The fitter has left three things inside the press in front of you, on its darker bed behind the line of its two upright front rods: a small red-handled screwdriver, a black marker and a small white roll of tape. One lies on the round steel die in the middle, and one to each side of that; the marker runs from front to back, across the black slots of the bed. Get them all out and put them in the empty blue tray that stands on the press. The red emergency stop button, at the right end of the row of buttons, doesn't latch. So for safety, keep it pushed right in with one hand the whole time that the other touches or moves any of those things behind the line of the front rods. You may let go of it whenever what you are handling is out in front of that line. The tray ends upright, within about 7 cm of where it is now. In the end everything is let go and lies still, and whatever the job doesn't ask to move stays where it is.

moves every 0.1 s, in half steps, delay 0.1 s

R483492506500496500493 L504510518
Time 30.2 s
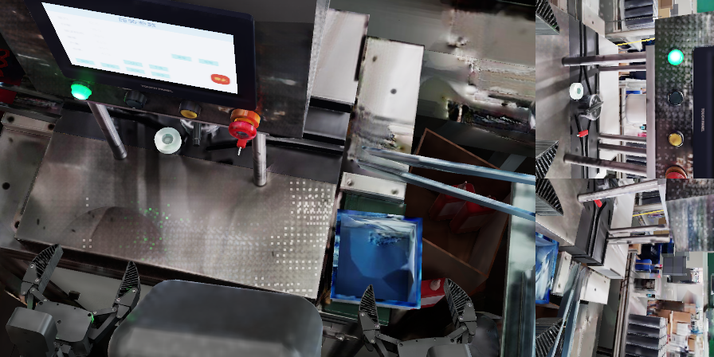C567 R553742315492529596600499508105e555686176 L440740325521525595598500478105e412690189

R467484514502492500493 L508522535496502500500
R437464528504484501478e566512516 L518536562494502501488e447574559
R414454539504478503480e588524525 L522544584494502503488e442594582
R393442544504472503467 L530550595494506503481
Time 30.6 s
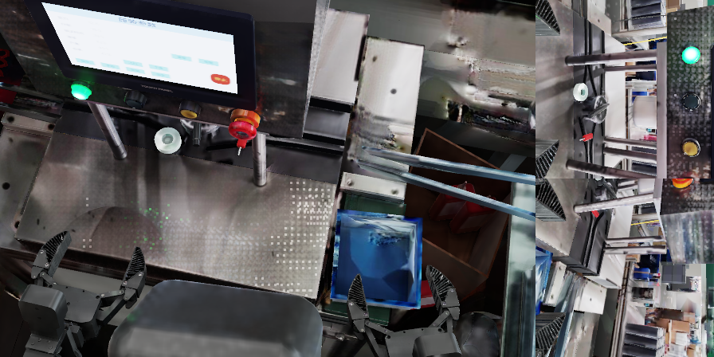C567 R545739319486528595599499515092e561688178 L441747334521529593598500478101e408699196

R391438548506474503475 L528550597494504501486
R389432550509474505466 L526548600494504501483
R389434550507472505476e534598576 L526548600492504501489e497578609
R391432550508472503466e524608598 L526550600492504503484e500568613
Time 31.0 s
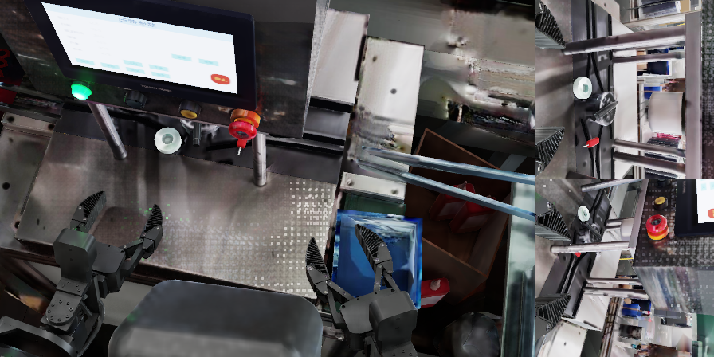C567 R523729328468527591594501533056e569702188 L447759353523535591597499475081e406718215

R391428550510472503475 L526550600494504503489
R396432555509474505469 L526550598494504501485
R403432562509478505479 L526550594492504501489
R425440574508484503483 L519536572494502501489
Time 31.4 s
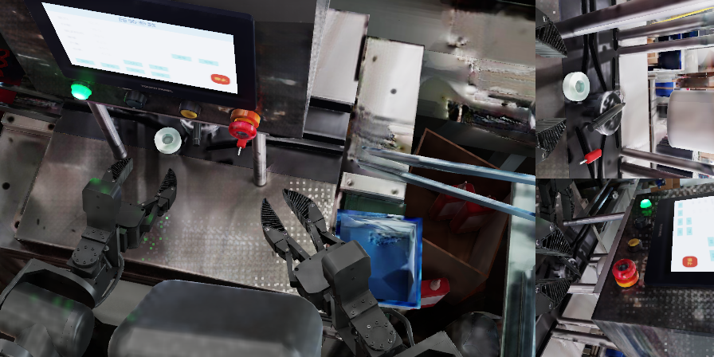C567 R502719338451524584587501550020e570723211 L451770371525541588596500473065e408729235

R439452580506486503491 L515522553496500500493
R466468569504494501500e480532615 L509512525e494504533
R484480552e498514581 L505502509e486498516
R498492532
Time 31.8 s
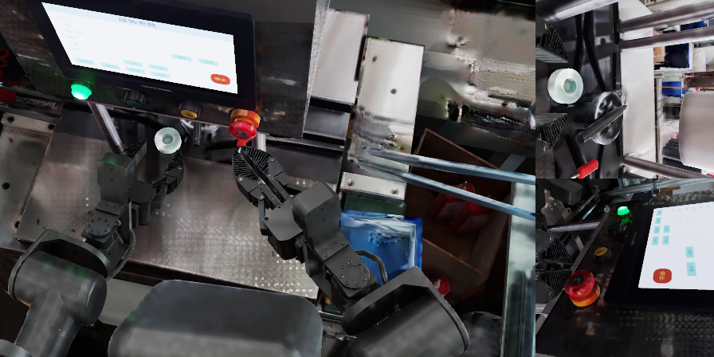C567 R492712351445521581583501556005e562734236 L454775380525543587596499473057e410733246

R502498520
R503498512
R501498510e516498516
R503498512e522496517
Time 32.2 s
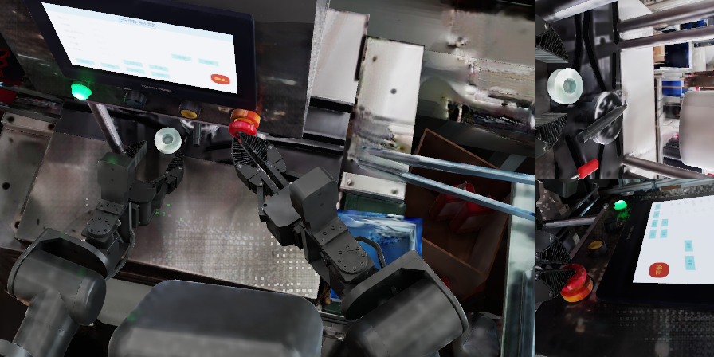C567 R491711354444521581582501557004e563735242 L454775380525543587596499472057e409732246

R508500513
R507500509
R505500505 Le490496503
R504500503 Le490496503
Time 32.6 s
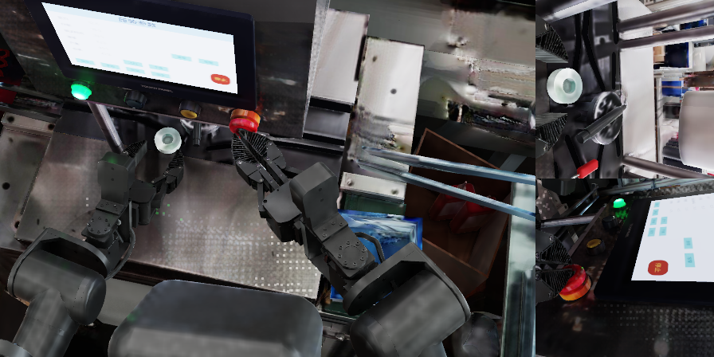C567 R492711355444521581582501557004e565735244 L454775380525543587596499473057e409732247

R504500503
R504500503
R504500503
R504500503
R504500503
R502500504 L501502512500506500500
R502500504 L501504524500512500500
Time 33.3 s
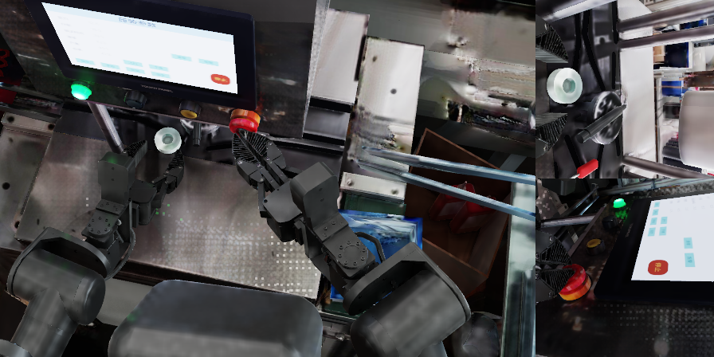C567 R492711356444520580582501557003e565735244 L454775380526543586596499471057e408732248

R502500504 L505508540502508500500
R502500502 L512514549
R502500502 L515516536
R502500504 L509514523
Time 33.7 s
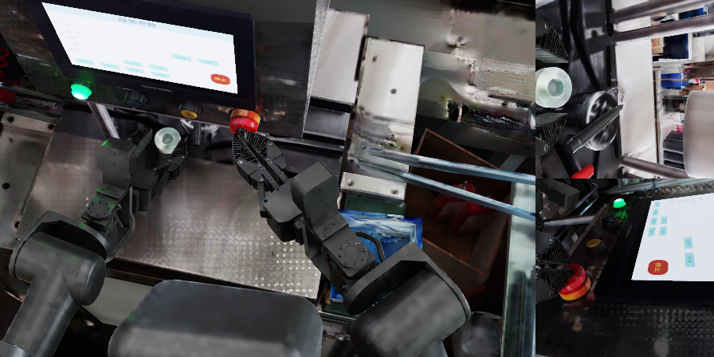C567 R492711356444521580582501557003e565735244 L455777388530543585594499467057e408732255

R504500503 L505512509
R502500502 L505510505
R502500502 L502504504500500500460
R504500503 L502500502500500500460
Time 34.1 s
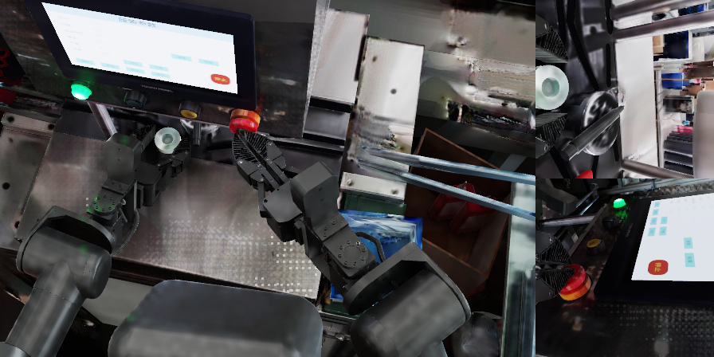C567 R492711356444521580582501557003e565735244 L456779390530543585595499467052e410733257

R502500504 L502500500500500500460
R502500502 L502500500500500500460
R502500502 L500500500500500500460
R504500503
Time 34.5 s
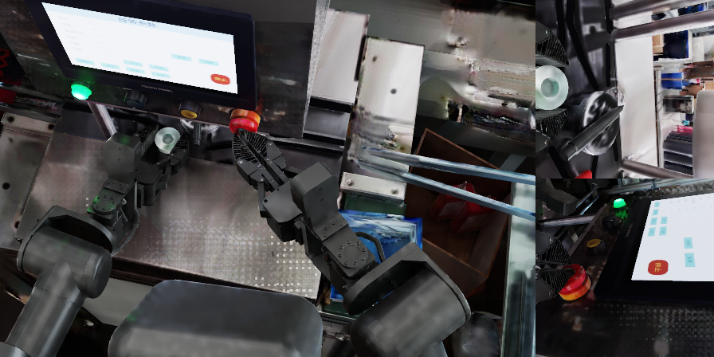C567 R492711356444521580582501557003e565735244 L456779390530543585594499467047e410733257

R504500503
R502500502
R502500502
R502500504
R504500503
R504500501
R502500502
R502500504 L498486486
R502500504 L497472472498502500490
R502500502 L498464432500510500490
R502500502 L498464400500514502490
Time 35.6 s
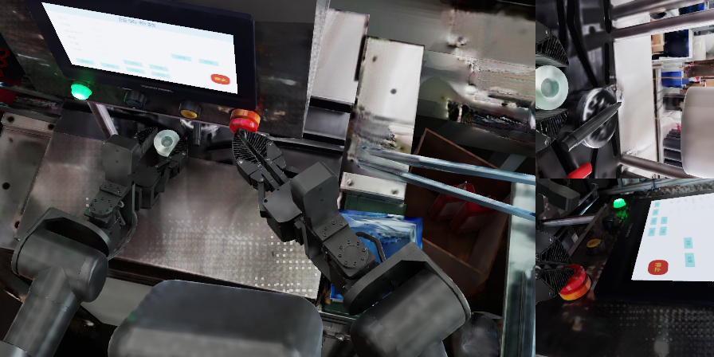C567 R492711356444521580582501557003e565735244 L456775386531543585594499466047e407732253

R502500502 L524478382498520500490
R502500502 L550484385500526500490
R502500502 L585494405500528500490
R502500502 L609502422500530498490
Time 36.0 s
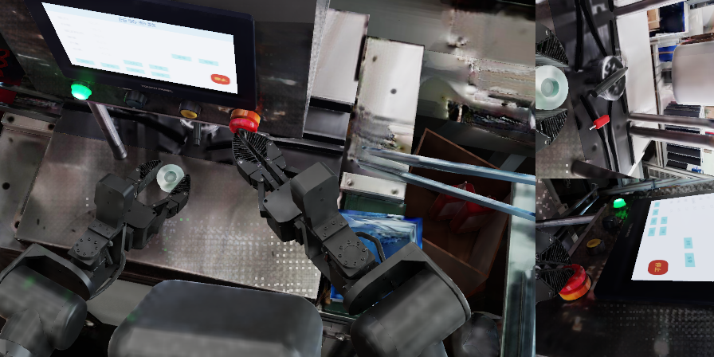C567 R492711356444521580582501557003e565735244 L463770365543543579588500452047e398726241

R502500502 L628504440500530496490
R502500502 L629506452500530498490
R502500502 L632506459502530498490
R502500502 L630508460502528498490
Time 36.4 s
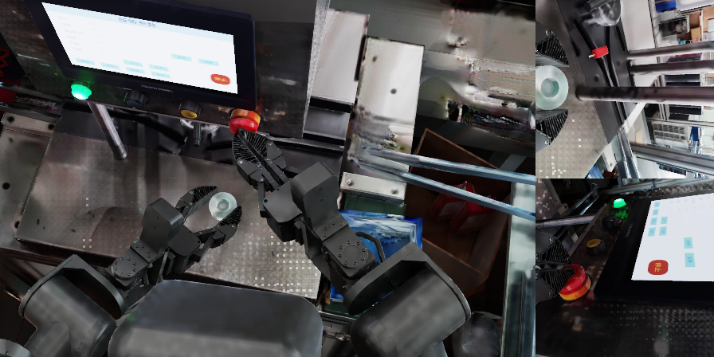C567 R492711356444521580582501557003e565735244 L487772353560542568576499435047e400728243

R502500502 L632508457502528498490
R502500502 L632508457502530498490
R502500502 L630510458500530498490
R502500502 L630508460502528498490e559522539
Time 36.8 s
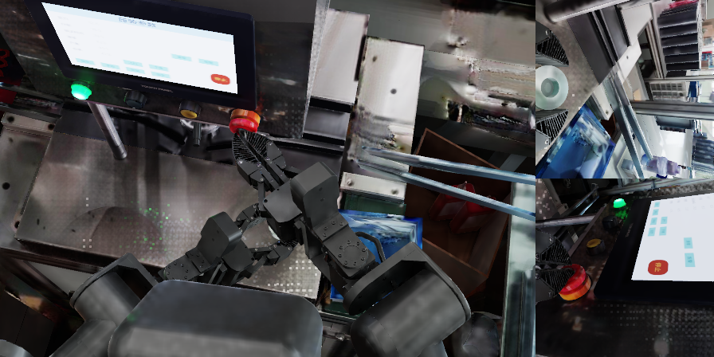C567 R492711356444521580582501557003e565735244 L514774345573541555561499421047e408732250

R502500502 L628508460502528500490e564520542
R502500502 L628510458500530500490
R502500502 L619520465499532506490
R502500502 L611532472497532510490
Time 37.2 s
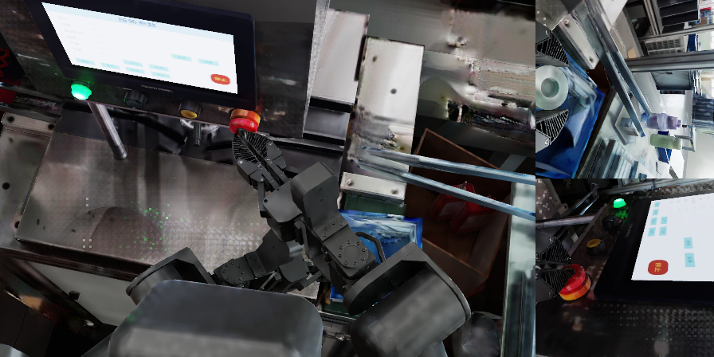C567 R492711356444521580582501557003e565735244 L539776336583541539543499410047e421736260

R502500502 L589548485497530521490
R502500502 L572562493494530529490
R502500502 L553558504494528529490e559472604
R502500502 L539550509497524525490e554464596
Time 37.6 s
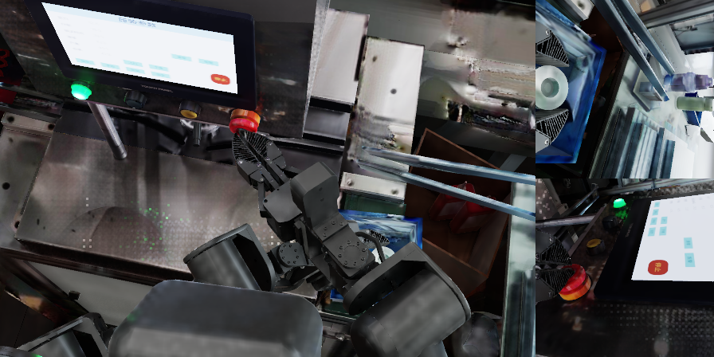C567 R492711356444521580582501557003e565735244 L557787332582555518522499402047e435734275

R502500502 L521544509500516518490
R502500502 L514536502499508510490
R502500502 L508522499
R502500502 L502510500e498490518
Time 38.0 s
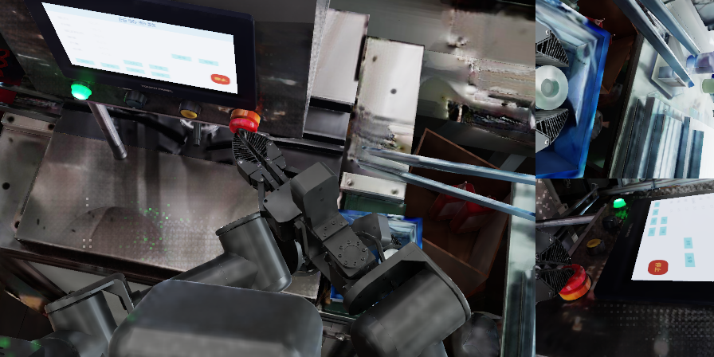C567 R492711356444521580582501557003e565735244 L561795333576564509513499401047e443730287

R502500502 L500504500500502500514e493490521
R502500502 L496506502500502500512
R502500502 L498504502500500500510
R502500502 L498504500
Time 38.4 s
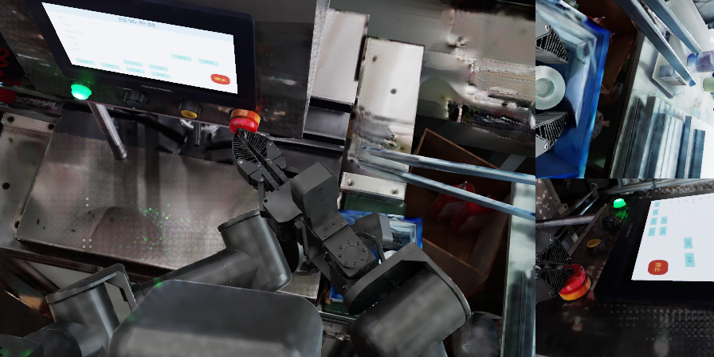C567 R492711356444521580582501557003e565735244 L562796334577564509512499401055e443729289

R502500502
R502500502
R502500502
R502500502
R502500502
R502500502
R502500502 L490480499502498498500
R502500502 L482460498501496494500
R502500502 L463440493503490479500
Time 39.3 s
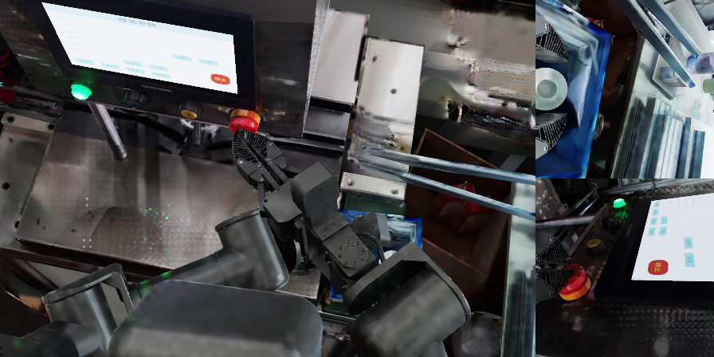C567 R492711356444521580582501557003e565735244 L560794334577563510513500401057e439729288

R502500502 L444430491506484469500
R502500502 L413434495504476469500e381514432
R502500502 L398432503504470469500e382504422
R502500502 L379452519505466479494
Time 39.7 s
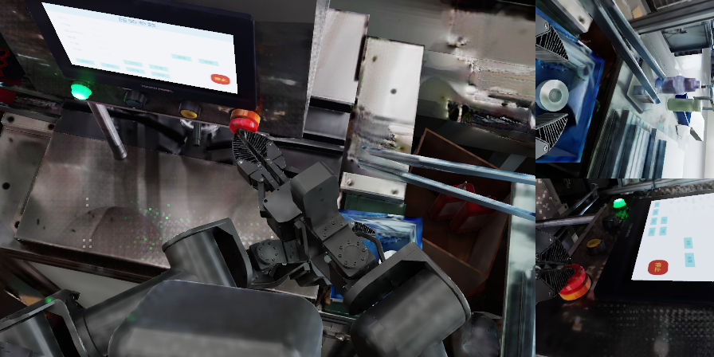C567 R492711356444521580582501557003e565735244 L547780334585546524527500404057e421732278

R502500502 L372472524501464490494
R502500502 L371484532500464496489
R502500502 L371488536500462498492
R502500502 L370494538500462500489e447478430
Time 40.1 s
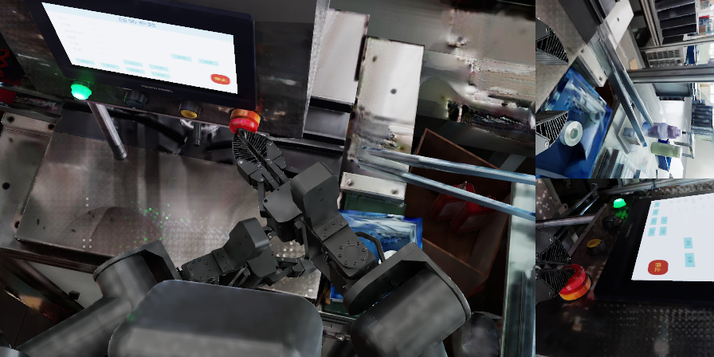C567 R492711356444521580582501557003e565735244 L521774341579540547551500414049e402729264

R502500502 L369494536498464500492e455478433
R502500502 L373496548498462500489
R502500502 L378496559500460502492
R502500502 L411498582498462502492
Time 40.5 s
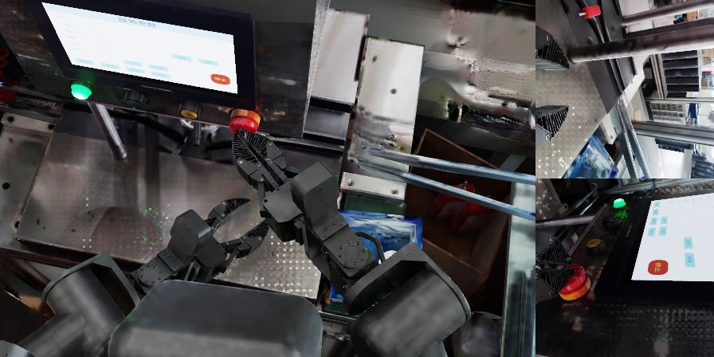C567 R492711356444521580582501557003e565735244 L494774351563541567573500432038e395726254

R502500502 L440498602498464500495
R502500502 L480498615500470500500
R502500502 L506500616498476500500
R502500502 L519498588498486500500
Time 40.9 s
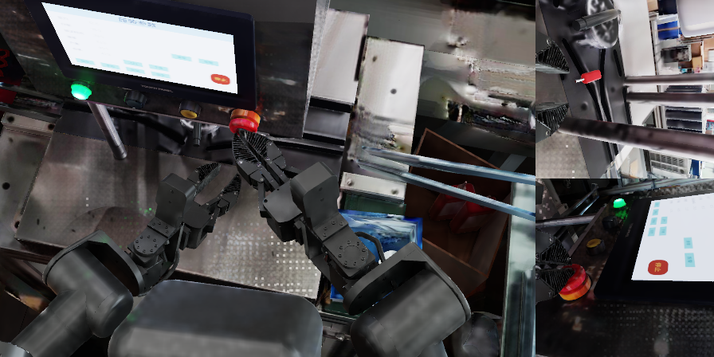C567 R492711356444521580582501557003e565735244 L484775371545543579587500451032e401729257

R502500502 L518496562500492500500
R502500502 L510500529e530510514
R502500502 L505498509e516506500
R502500502
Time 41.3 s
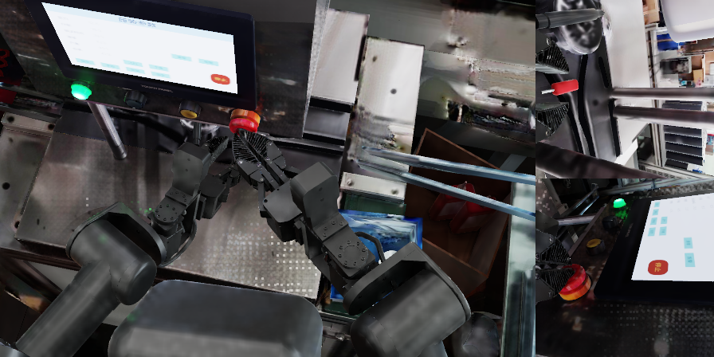C567 R492711356444521580582501557003e565735244 L487774382540543581590500456032e410733264

R502500502
R502500502
R502500502
R502500502
R502500502
R502500502 L506500515
R502500502 L514500531500498500500
R502500502 L520504544
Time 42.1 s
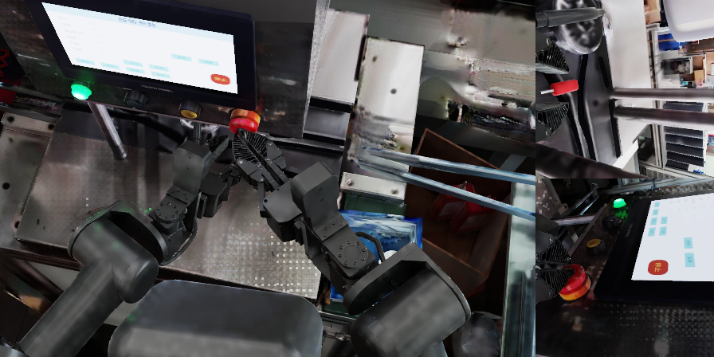C567 R492711356444521580582501557003e565735244 L488775383540544581590499456032e412733265

R502500502 L524510547502496500500
R502500502 L514514533
R502500502 L508516513
R502500502 L500514504
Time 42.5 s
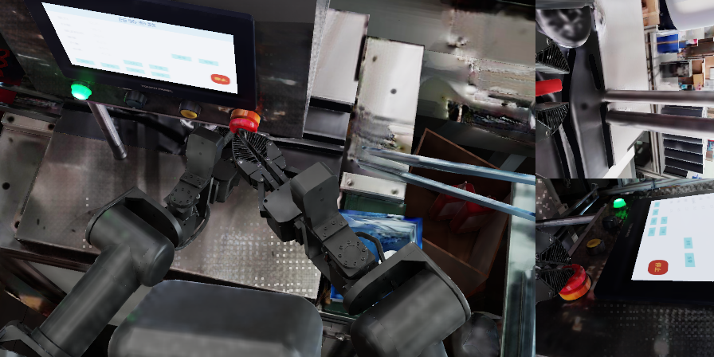C567 R492711356444521580582501557003e565735244 L491777390538543582591499458032e417734271

R502500502 L504508503e492496513
R502500502 L502500504500500500468e492494513
R502500502 L499498504500500502468
R502500502 L498498502500500500478
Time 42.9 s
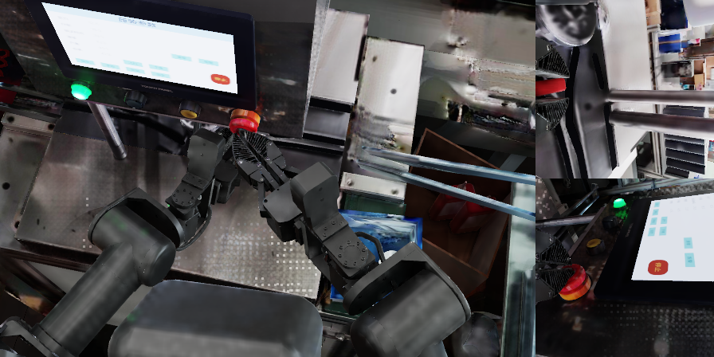C567 R492711356444521580582501557003e565735244 L491779391538543582591499458019e417733272

R502500502 L500498502500500500486
R502500502 L500498502500500500486
R502500502 L500498502500500500486
R502500502
R502500502
R502500502
R502500502
R502500502
R502500502
R502500502
R502500502
R502500502 L492486485502502500490
R502500502 L486474469
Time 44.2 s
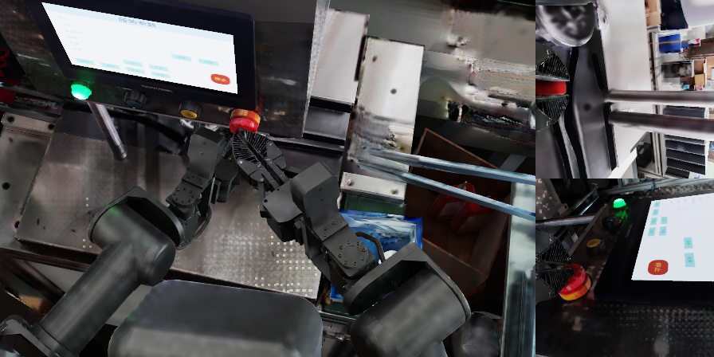C567 R492711356444521580582501557003e565735244 L491778391538543582591499458015e415733271

R502500502 L471480429500508500490
R502500502 L461490394500514500490
R502500502 L473502376500522500490
R502500502 L496502373498528500490
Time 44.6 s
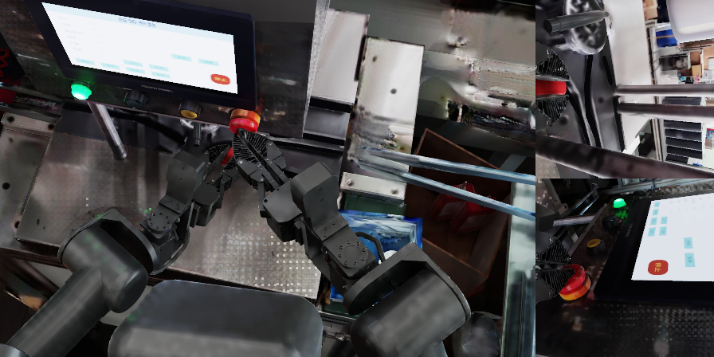C567 R492711356444521580582501557003e565735244 L485775375544542579587500451015e404730262

R502500502 L543500388498536502490
R502500502 L584500401498544502490
R502500502 L611498420498548500490
R502500502 L619496437498548502490
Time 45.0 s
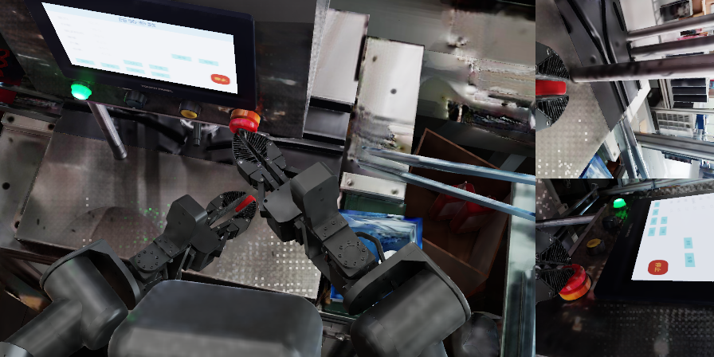C567 R492711356444521580582501557003e565735244 L496775353564544563570500429015e395726258

R502500502 L624496446500548502490e545520551
R502500502 L629496448500548502490e557522555
R502500502 L629498448498546502490
R502500502 L629496450500546502490
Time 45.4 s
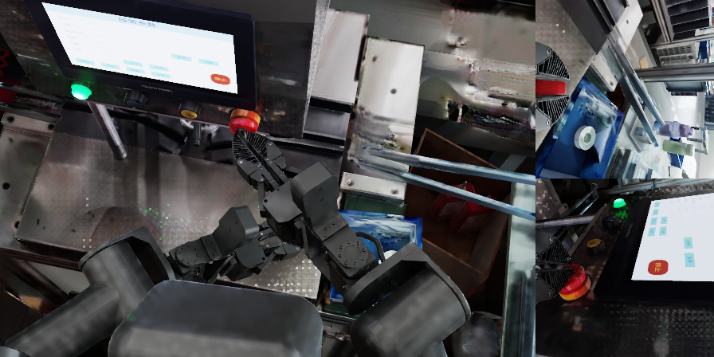C567 R492711356444521580582501557003e565735244 L521775341581546536541500409015e403729268

R502500502 L621506453499546508490
R502500502 L611518454498546514490
R502500502 L577540470499534526490
R502500502 L544562484500524536490
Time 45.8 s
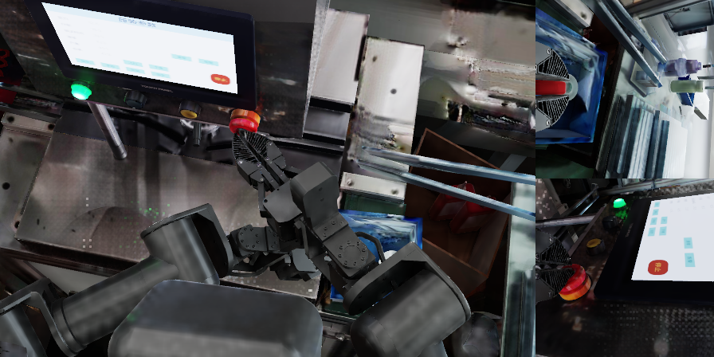C567 R492711356444521580582501557003e565735244 L544778330584554508510499401015e418730284

R502500502 L519564494500516536490
R502500502 L506560501500512534490
R502500502 L502548502501506524490
R502500502 L506536503501504512490
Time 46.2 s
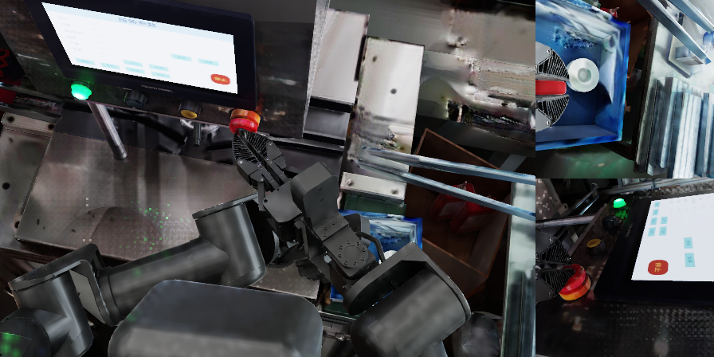C567 R492711356444521580582501557003e565735244 L547791329569573500500500400015e431727294

R502500502 L504522500
R502500502 L502510500
R502500502 L504502500500500500514
R502500502 L504500500500500500512
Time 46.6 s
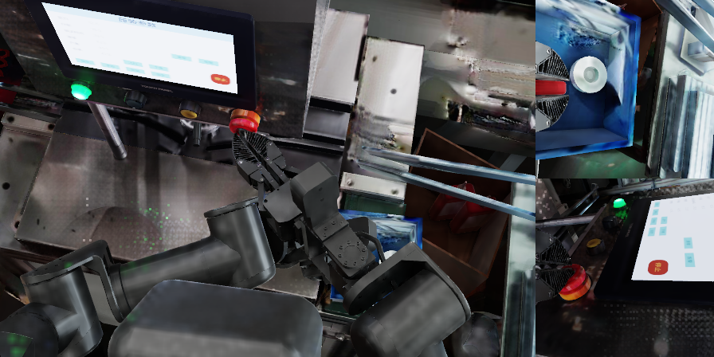C567 R492711356444521580582501557003e565735244 L547795329566575499498500400016e434726295

R502500502 L504500500500500498510e499494508
R502500502 Le497494508
R502500502
R502500502
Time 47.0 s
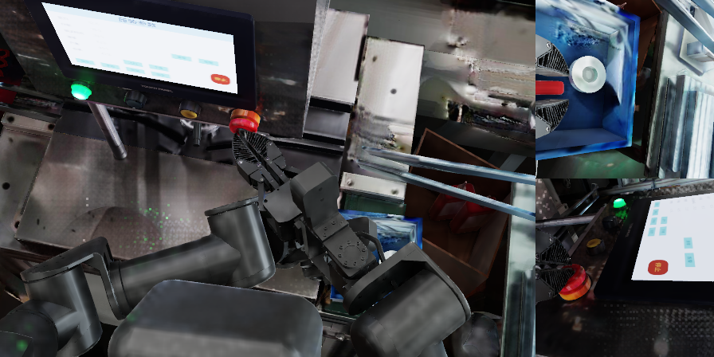C567 R492711356444521580582501557003e565735244 L548796329566575499498500400026e434725296

R502500502
R502500502
R502500502
R502500502
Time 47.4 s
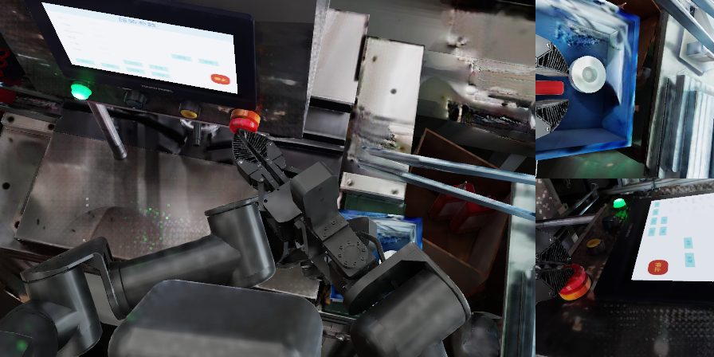C567 R492711356444521580582501557003e565735244 L548796329566575499498500400026e434725296

R502500502
R502500502
R502500502 L492482501500498498500
R502500502 L486464500501498496500
R502500502 L478450501502492482500
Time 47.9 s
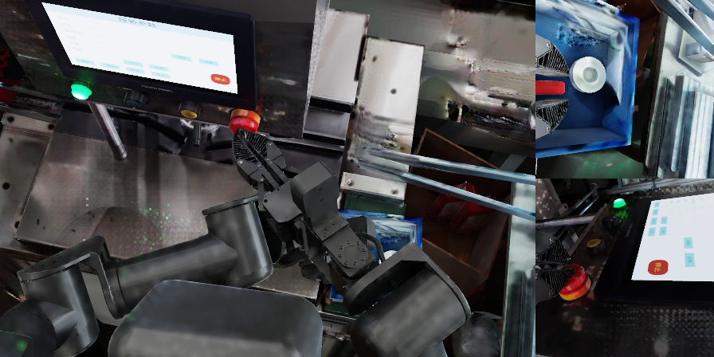C567 R492711356444521580582501557003e565735244 L547793329567574499499500400026e431726295

R502500502 L469446498502486469500
R502500502 L452446500502478464500
R502500502 L447438498501476462500
R502500502 L431442509502468468500
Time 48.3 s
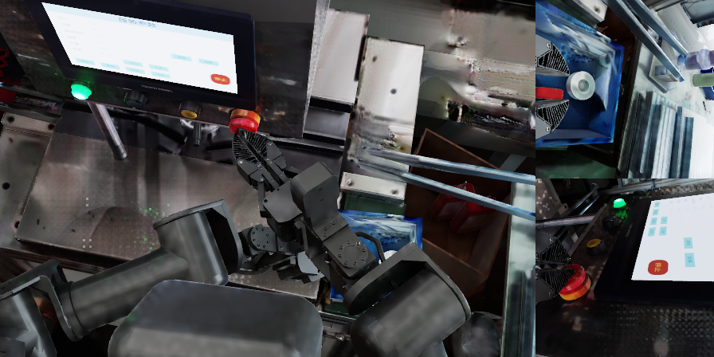C567 R492711356444521580582501557003e565735244 L540782330581558510511502401026e416728286

R502500502 L420448518503462473500
R502500502 L408458525504456483500
R502500502 L403468530503454492500
R502500502 L405470532501454496500
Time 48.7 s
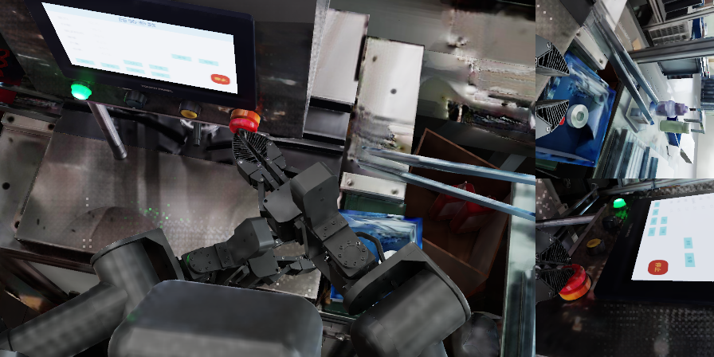C567 R492711356444521580582501557003e565735244 L523772336582544536540502408026e400727269

R502500502 L405470534501454496500
R502500502 L405472532501454496500
R502500502 L403474534501454496500
R502500502 L404474536501454496500e495494430
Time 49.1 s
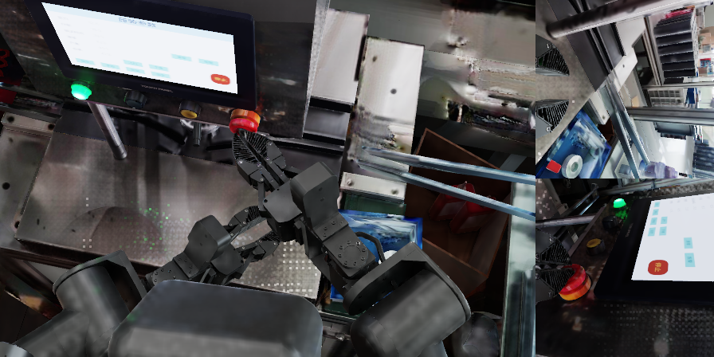C567 R492711356444521580582501557003e565735244 L503766345566541563569502427026e393725256

R502500502 L404474538503454496500e506498433
R502500502 L411478547503452496500
R502500502 L419484558503454496500
R502500502 L431490579505454493500
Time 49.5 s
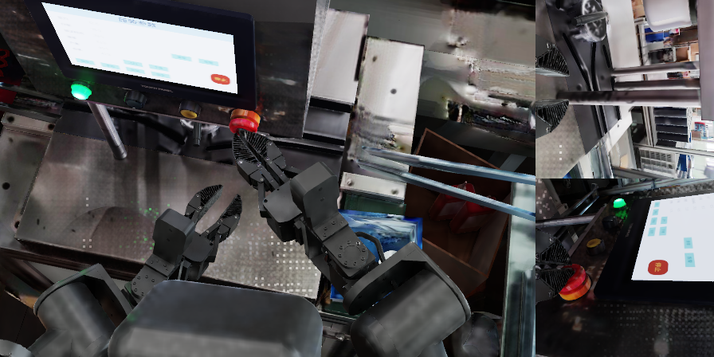C567 R492711356444521580582501557003e565735244 L483761355542537583589502455026e395725246

R502500502 L437502594505452495500
R502500502 L453508605506456497500
R502500502 L465510609506462497500
R502500502 L479508587504472498500
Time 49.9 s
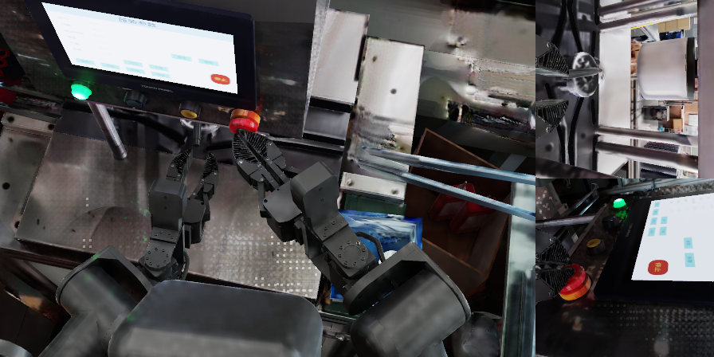C567 R492711356444521580582501557003e565735244 L472762374514533593599500485026e408732248

R502500502 L488506562504480500500
R502500502 L496502531502490500500
R502500502 L501500510
R502500502
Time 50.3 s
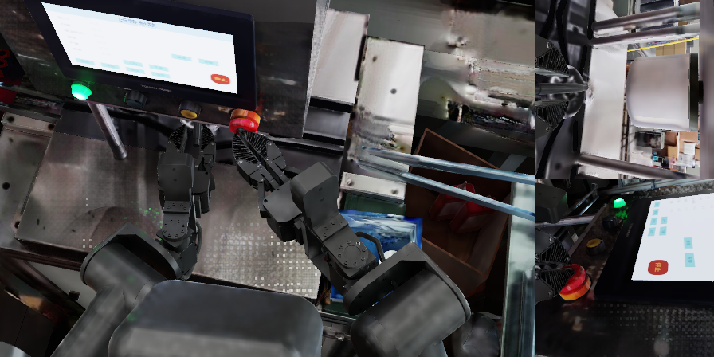C567 R492711356444521580582501557003e565735244 L469763384503531595600500497026e418735255

R502500502
R502500502
R502500502
R502500502
R502500502
R502500502 L500504514
R502500502 L502508530
R502500502 L501514542
R502500502 L502518548e500498548
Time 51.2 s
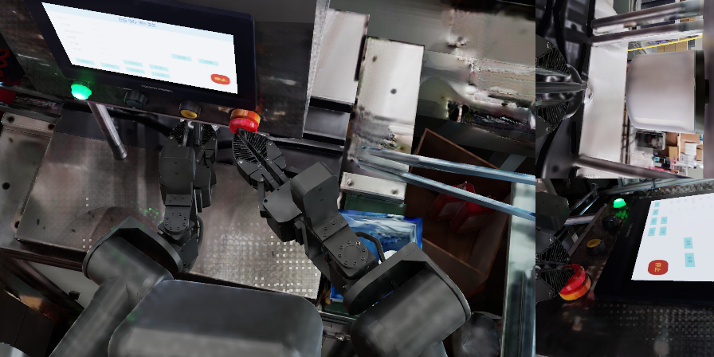C567 R492711356444521580582501557003e565735244 L470765388503532595600500497026e419736258

R502500502 L500518534e493496541
R502500502 L498514520
R502500502 L501514508
R502500502 L501510506
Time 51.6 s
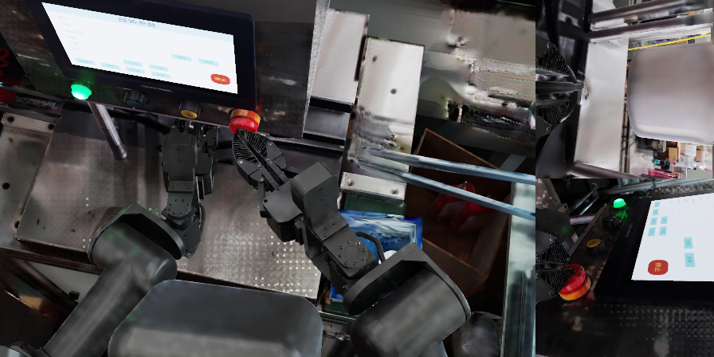C567 R492711356444521580582501557003e565735244 L470768394502532595600499498026e419735264

R502500502 L502504504500500500474e489496511
R502500502 L502500502500500500474e489496511
R502500502 L500498500502500502483
R502500502 L500500498502500500487
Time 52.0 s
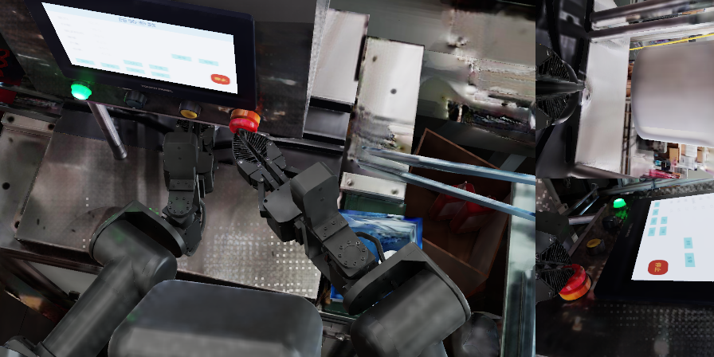C567 R492711356444521580582501557003e565735244 L470769395502532595600499498014e418735266

R502500502 L500502498500500500487
R502500502 L500504498500502502487
R502500502
R502500502
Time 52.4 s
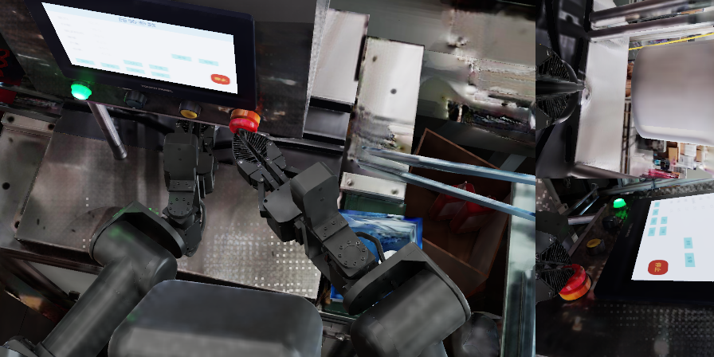C567 R492711356444521580582501557003e565735244 L470769395502531595600500498014e418735266

R502500502
R502500502
R502500502
R502500502
R502500502
R502500502
R502500502 L502486484
R502500502 L504470467498502500490
R502500502 L515476426496514499490
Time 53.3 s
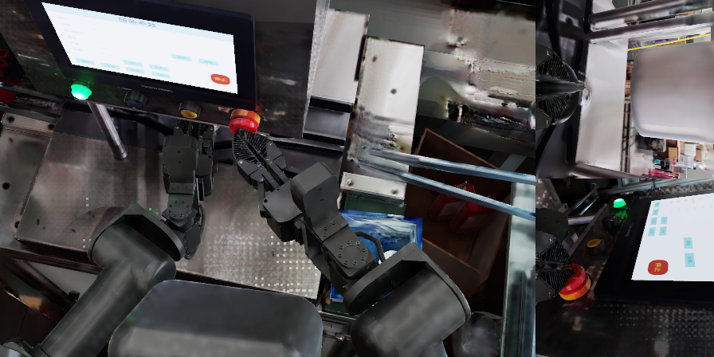C567 R492711356444521580582501557003e565735244 L470767393503532595600500497014e416734263

R502500502 L523488392494522499490
R502500502 L528504368492528501490
R502500502 L533502361492530501490
R502500502 L533502361490530501490
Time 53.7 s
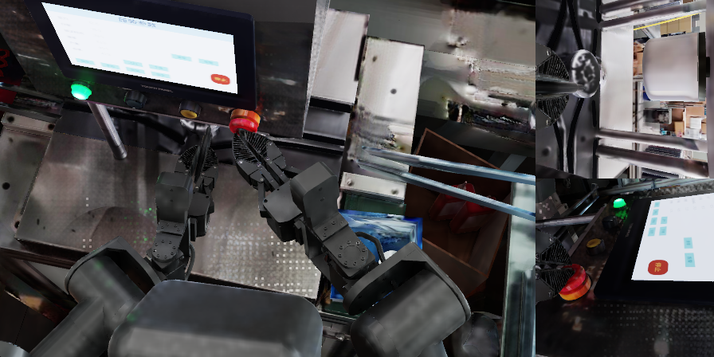C567 R492711356444521580582501557003e565735244 L474765371517535592598500481014e404730252

R502500502 L535502361490530501490
R502500502 L558506380494534501490
R502500502 L584508397494536499490e481484478
R502500502 L611510440498538498490e521516509
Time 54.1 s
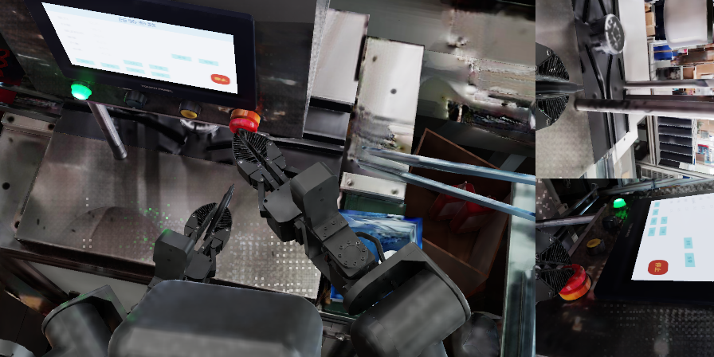C567 R492711356444521580582501557003e565735244 L484766345538540584591500459014e393724244

R502500502 L630512476500538498490
R502500502 L637512501502536498490
R502500502 L638510507504536498490
R502500502 L636512507502534500490
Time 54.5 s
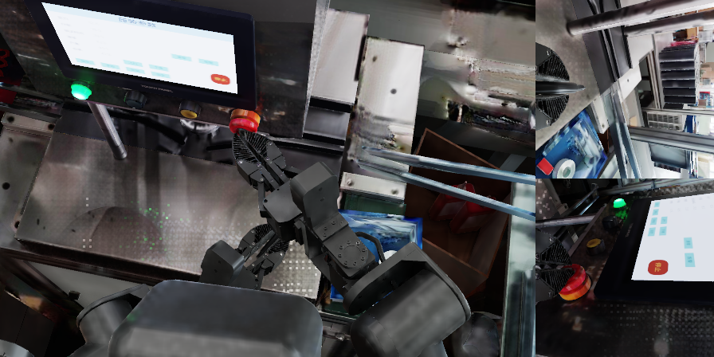C567 R492711356444521580582501557003e565735244 L511769339560540569576498435014e401729251

R502500502 L634514510502534502490
R502500502 L628520510499536506490
R502500502 L618530512495536511490e585512582
R502500502 L591540515492532519490e579500587
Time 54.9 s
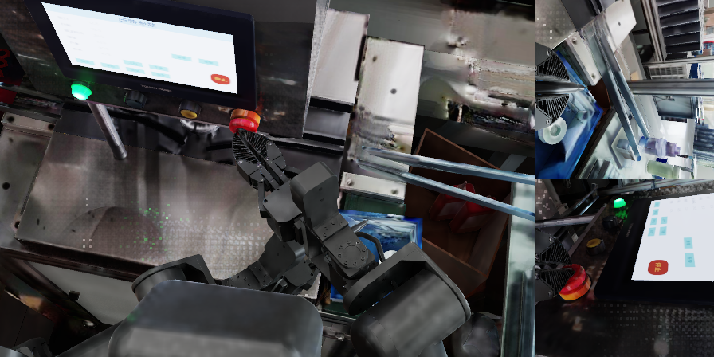C567 R492711356444521580582501557003e565735244 L537775339575543551557499418014e416734266

R502500502 L568554516487530528490
R502500502 L545550519488526530490
R502500502 L533542520489520528490
R502500502 L520536514492512519490
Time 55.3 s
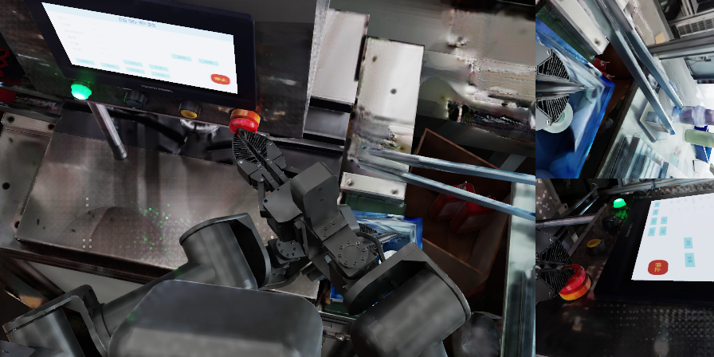C567 R492711356444521580582501557003e565735244 L549786341573561530539499408014e430732282

R502500502 L515526510497506508490
R502500502 L506518503e507488525
R502500502 L504508501e499490522
R502500502 L501502506502502502514
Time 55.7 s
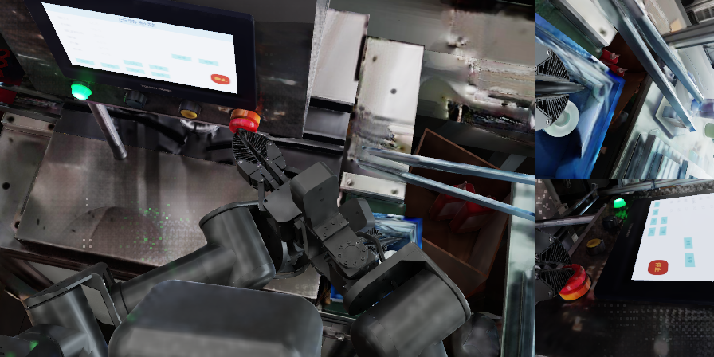C567 R492711356444521580582501557003e565735244 L552791341571566525535499406014e435729289

R502500502 L500500504500500502512
R502500502 L502496502500500500510
R502500502 L502496502
R502500502 L502496502
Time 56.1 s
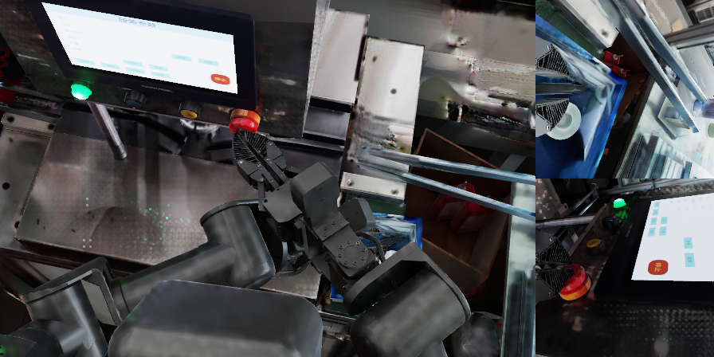C567 R492711356444521580582501557003e565735243 L552792342570567525534500406024e435729290

R502500502 L502496502
R502500502 L502496502
R502500502
R502500502
R502500502
R508498483500500500506 L496482499500500498500
R511496462500500500506 L489464495501498496500
R532494436500500500537 L477452495506492485500
R553494423500498500536 L472450487509490477500
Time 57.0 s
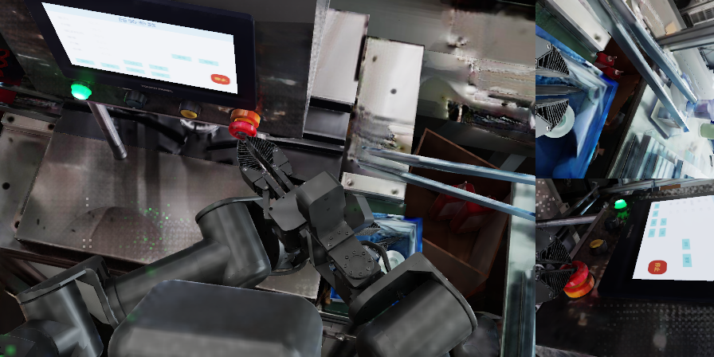C567 R495710351445520581583500556010e568733239 L551786342572563528536500407024e431729289

R553500439498498500540e559456408 L447448478510484470514
R543504460498500500530e546460432 L430440474514480468514
R524504479498500500519 L411460467511480476529e395498418
R502504488498498500509 L407472461506482483523
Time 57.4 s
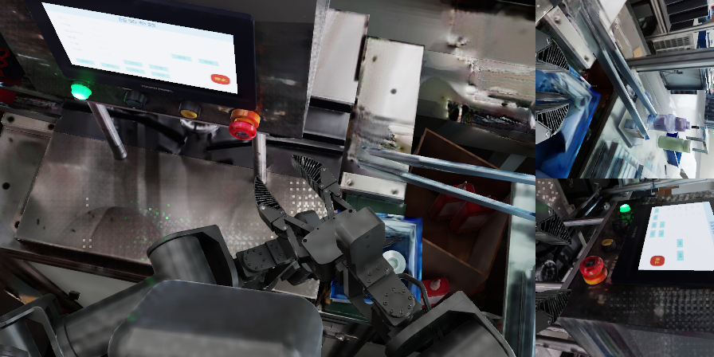C567 R505709342445520581583500556054e577727224 L540774339579544542547500412038e415731276

R493500493 L426484469503488492523
R493500493 L449492476501492496514
R491500493 L476496489500496498508
R491500493e511496505 L491502495
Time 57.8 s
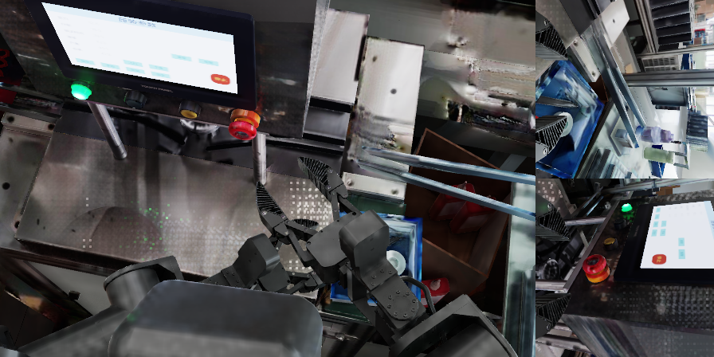C567 R505710342446520581583500556060e578726222 L527770335578538550554499416063e402729267

R493500495e511496505
hold
hold
hold
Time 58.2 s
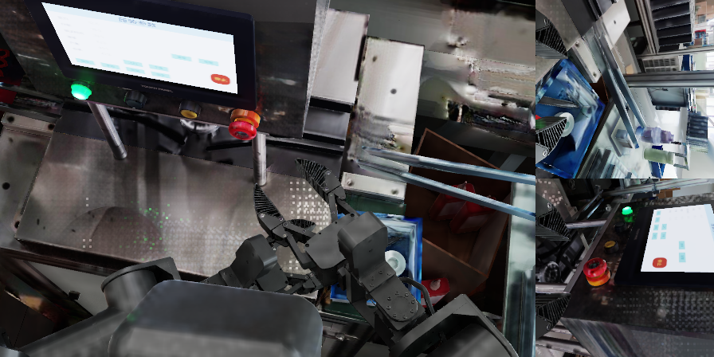C567 R505710341445520581583500556060e579725222 L526770335578538550554499416064e401729266

hold
hold
hold
hold
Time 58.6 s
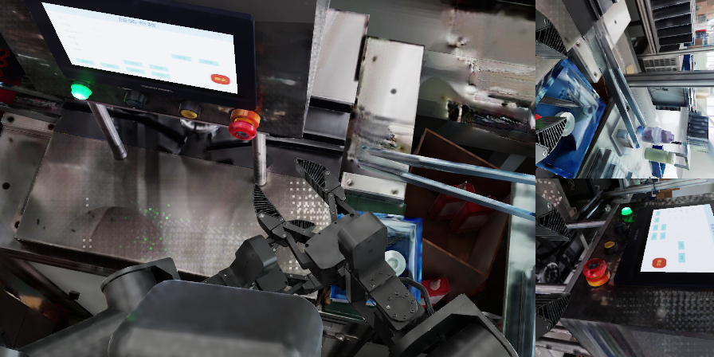C567 R504710341445520581583500556060e579725222 L526770334578538550554499416064e401729266

hold
hold
hold
hold
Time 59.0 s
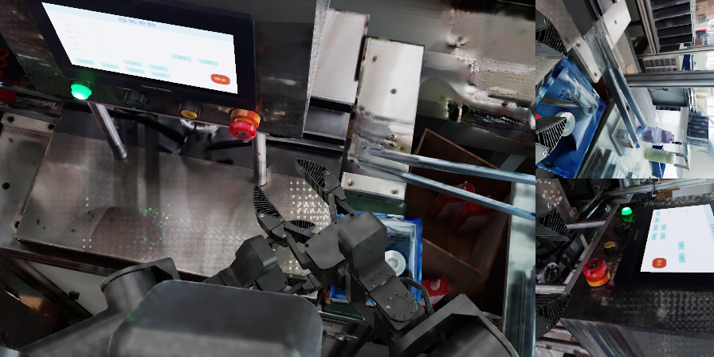C567 R504710341445520581583500556060e579725222 L526770334578538550554499416064e401729266

hold
hold
hold
hold
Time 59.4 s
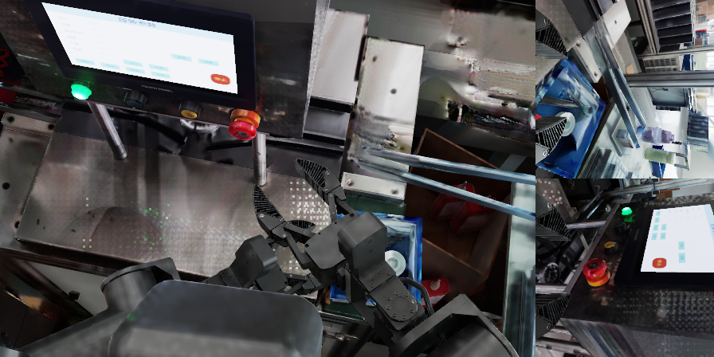C567 R504710341445520581583500556060e579725222 L526770334578538550554499416064e401729266

hold
hold
hold
hold
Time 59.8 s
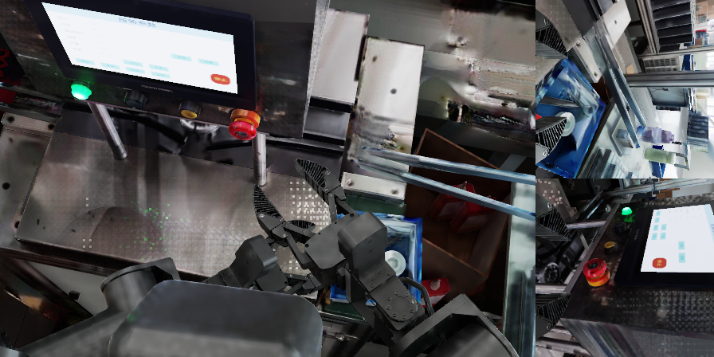C567 R504710341445520581583500556060e579725222 L526770334578538550554499416064e401729266

done
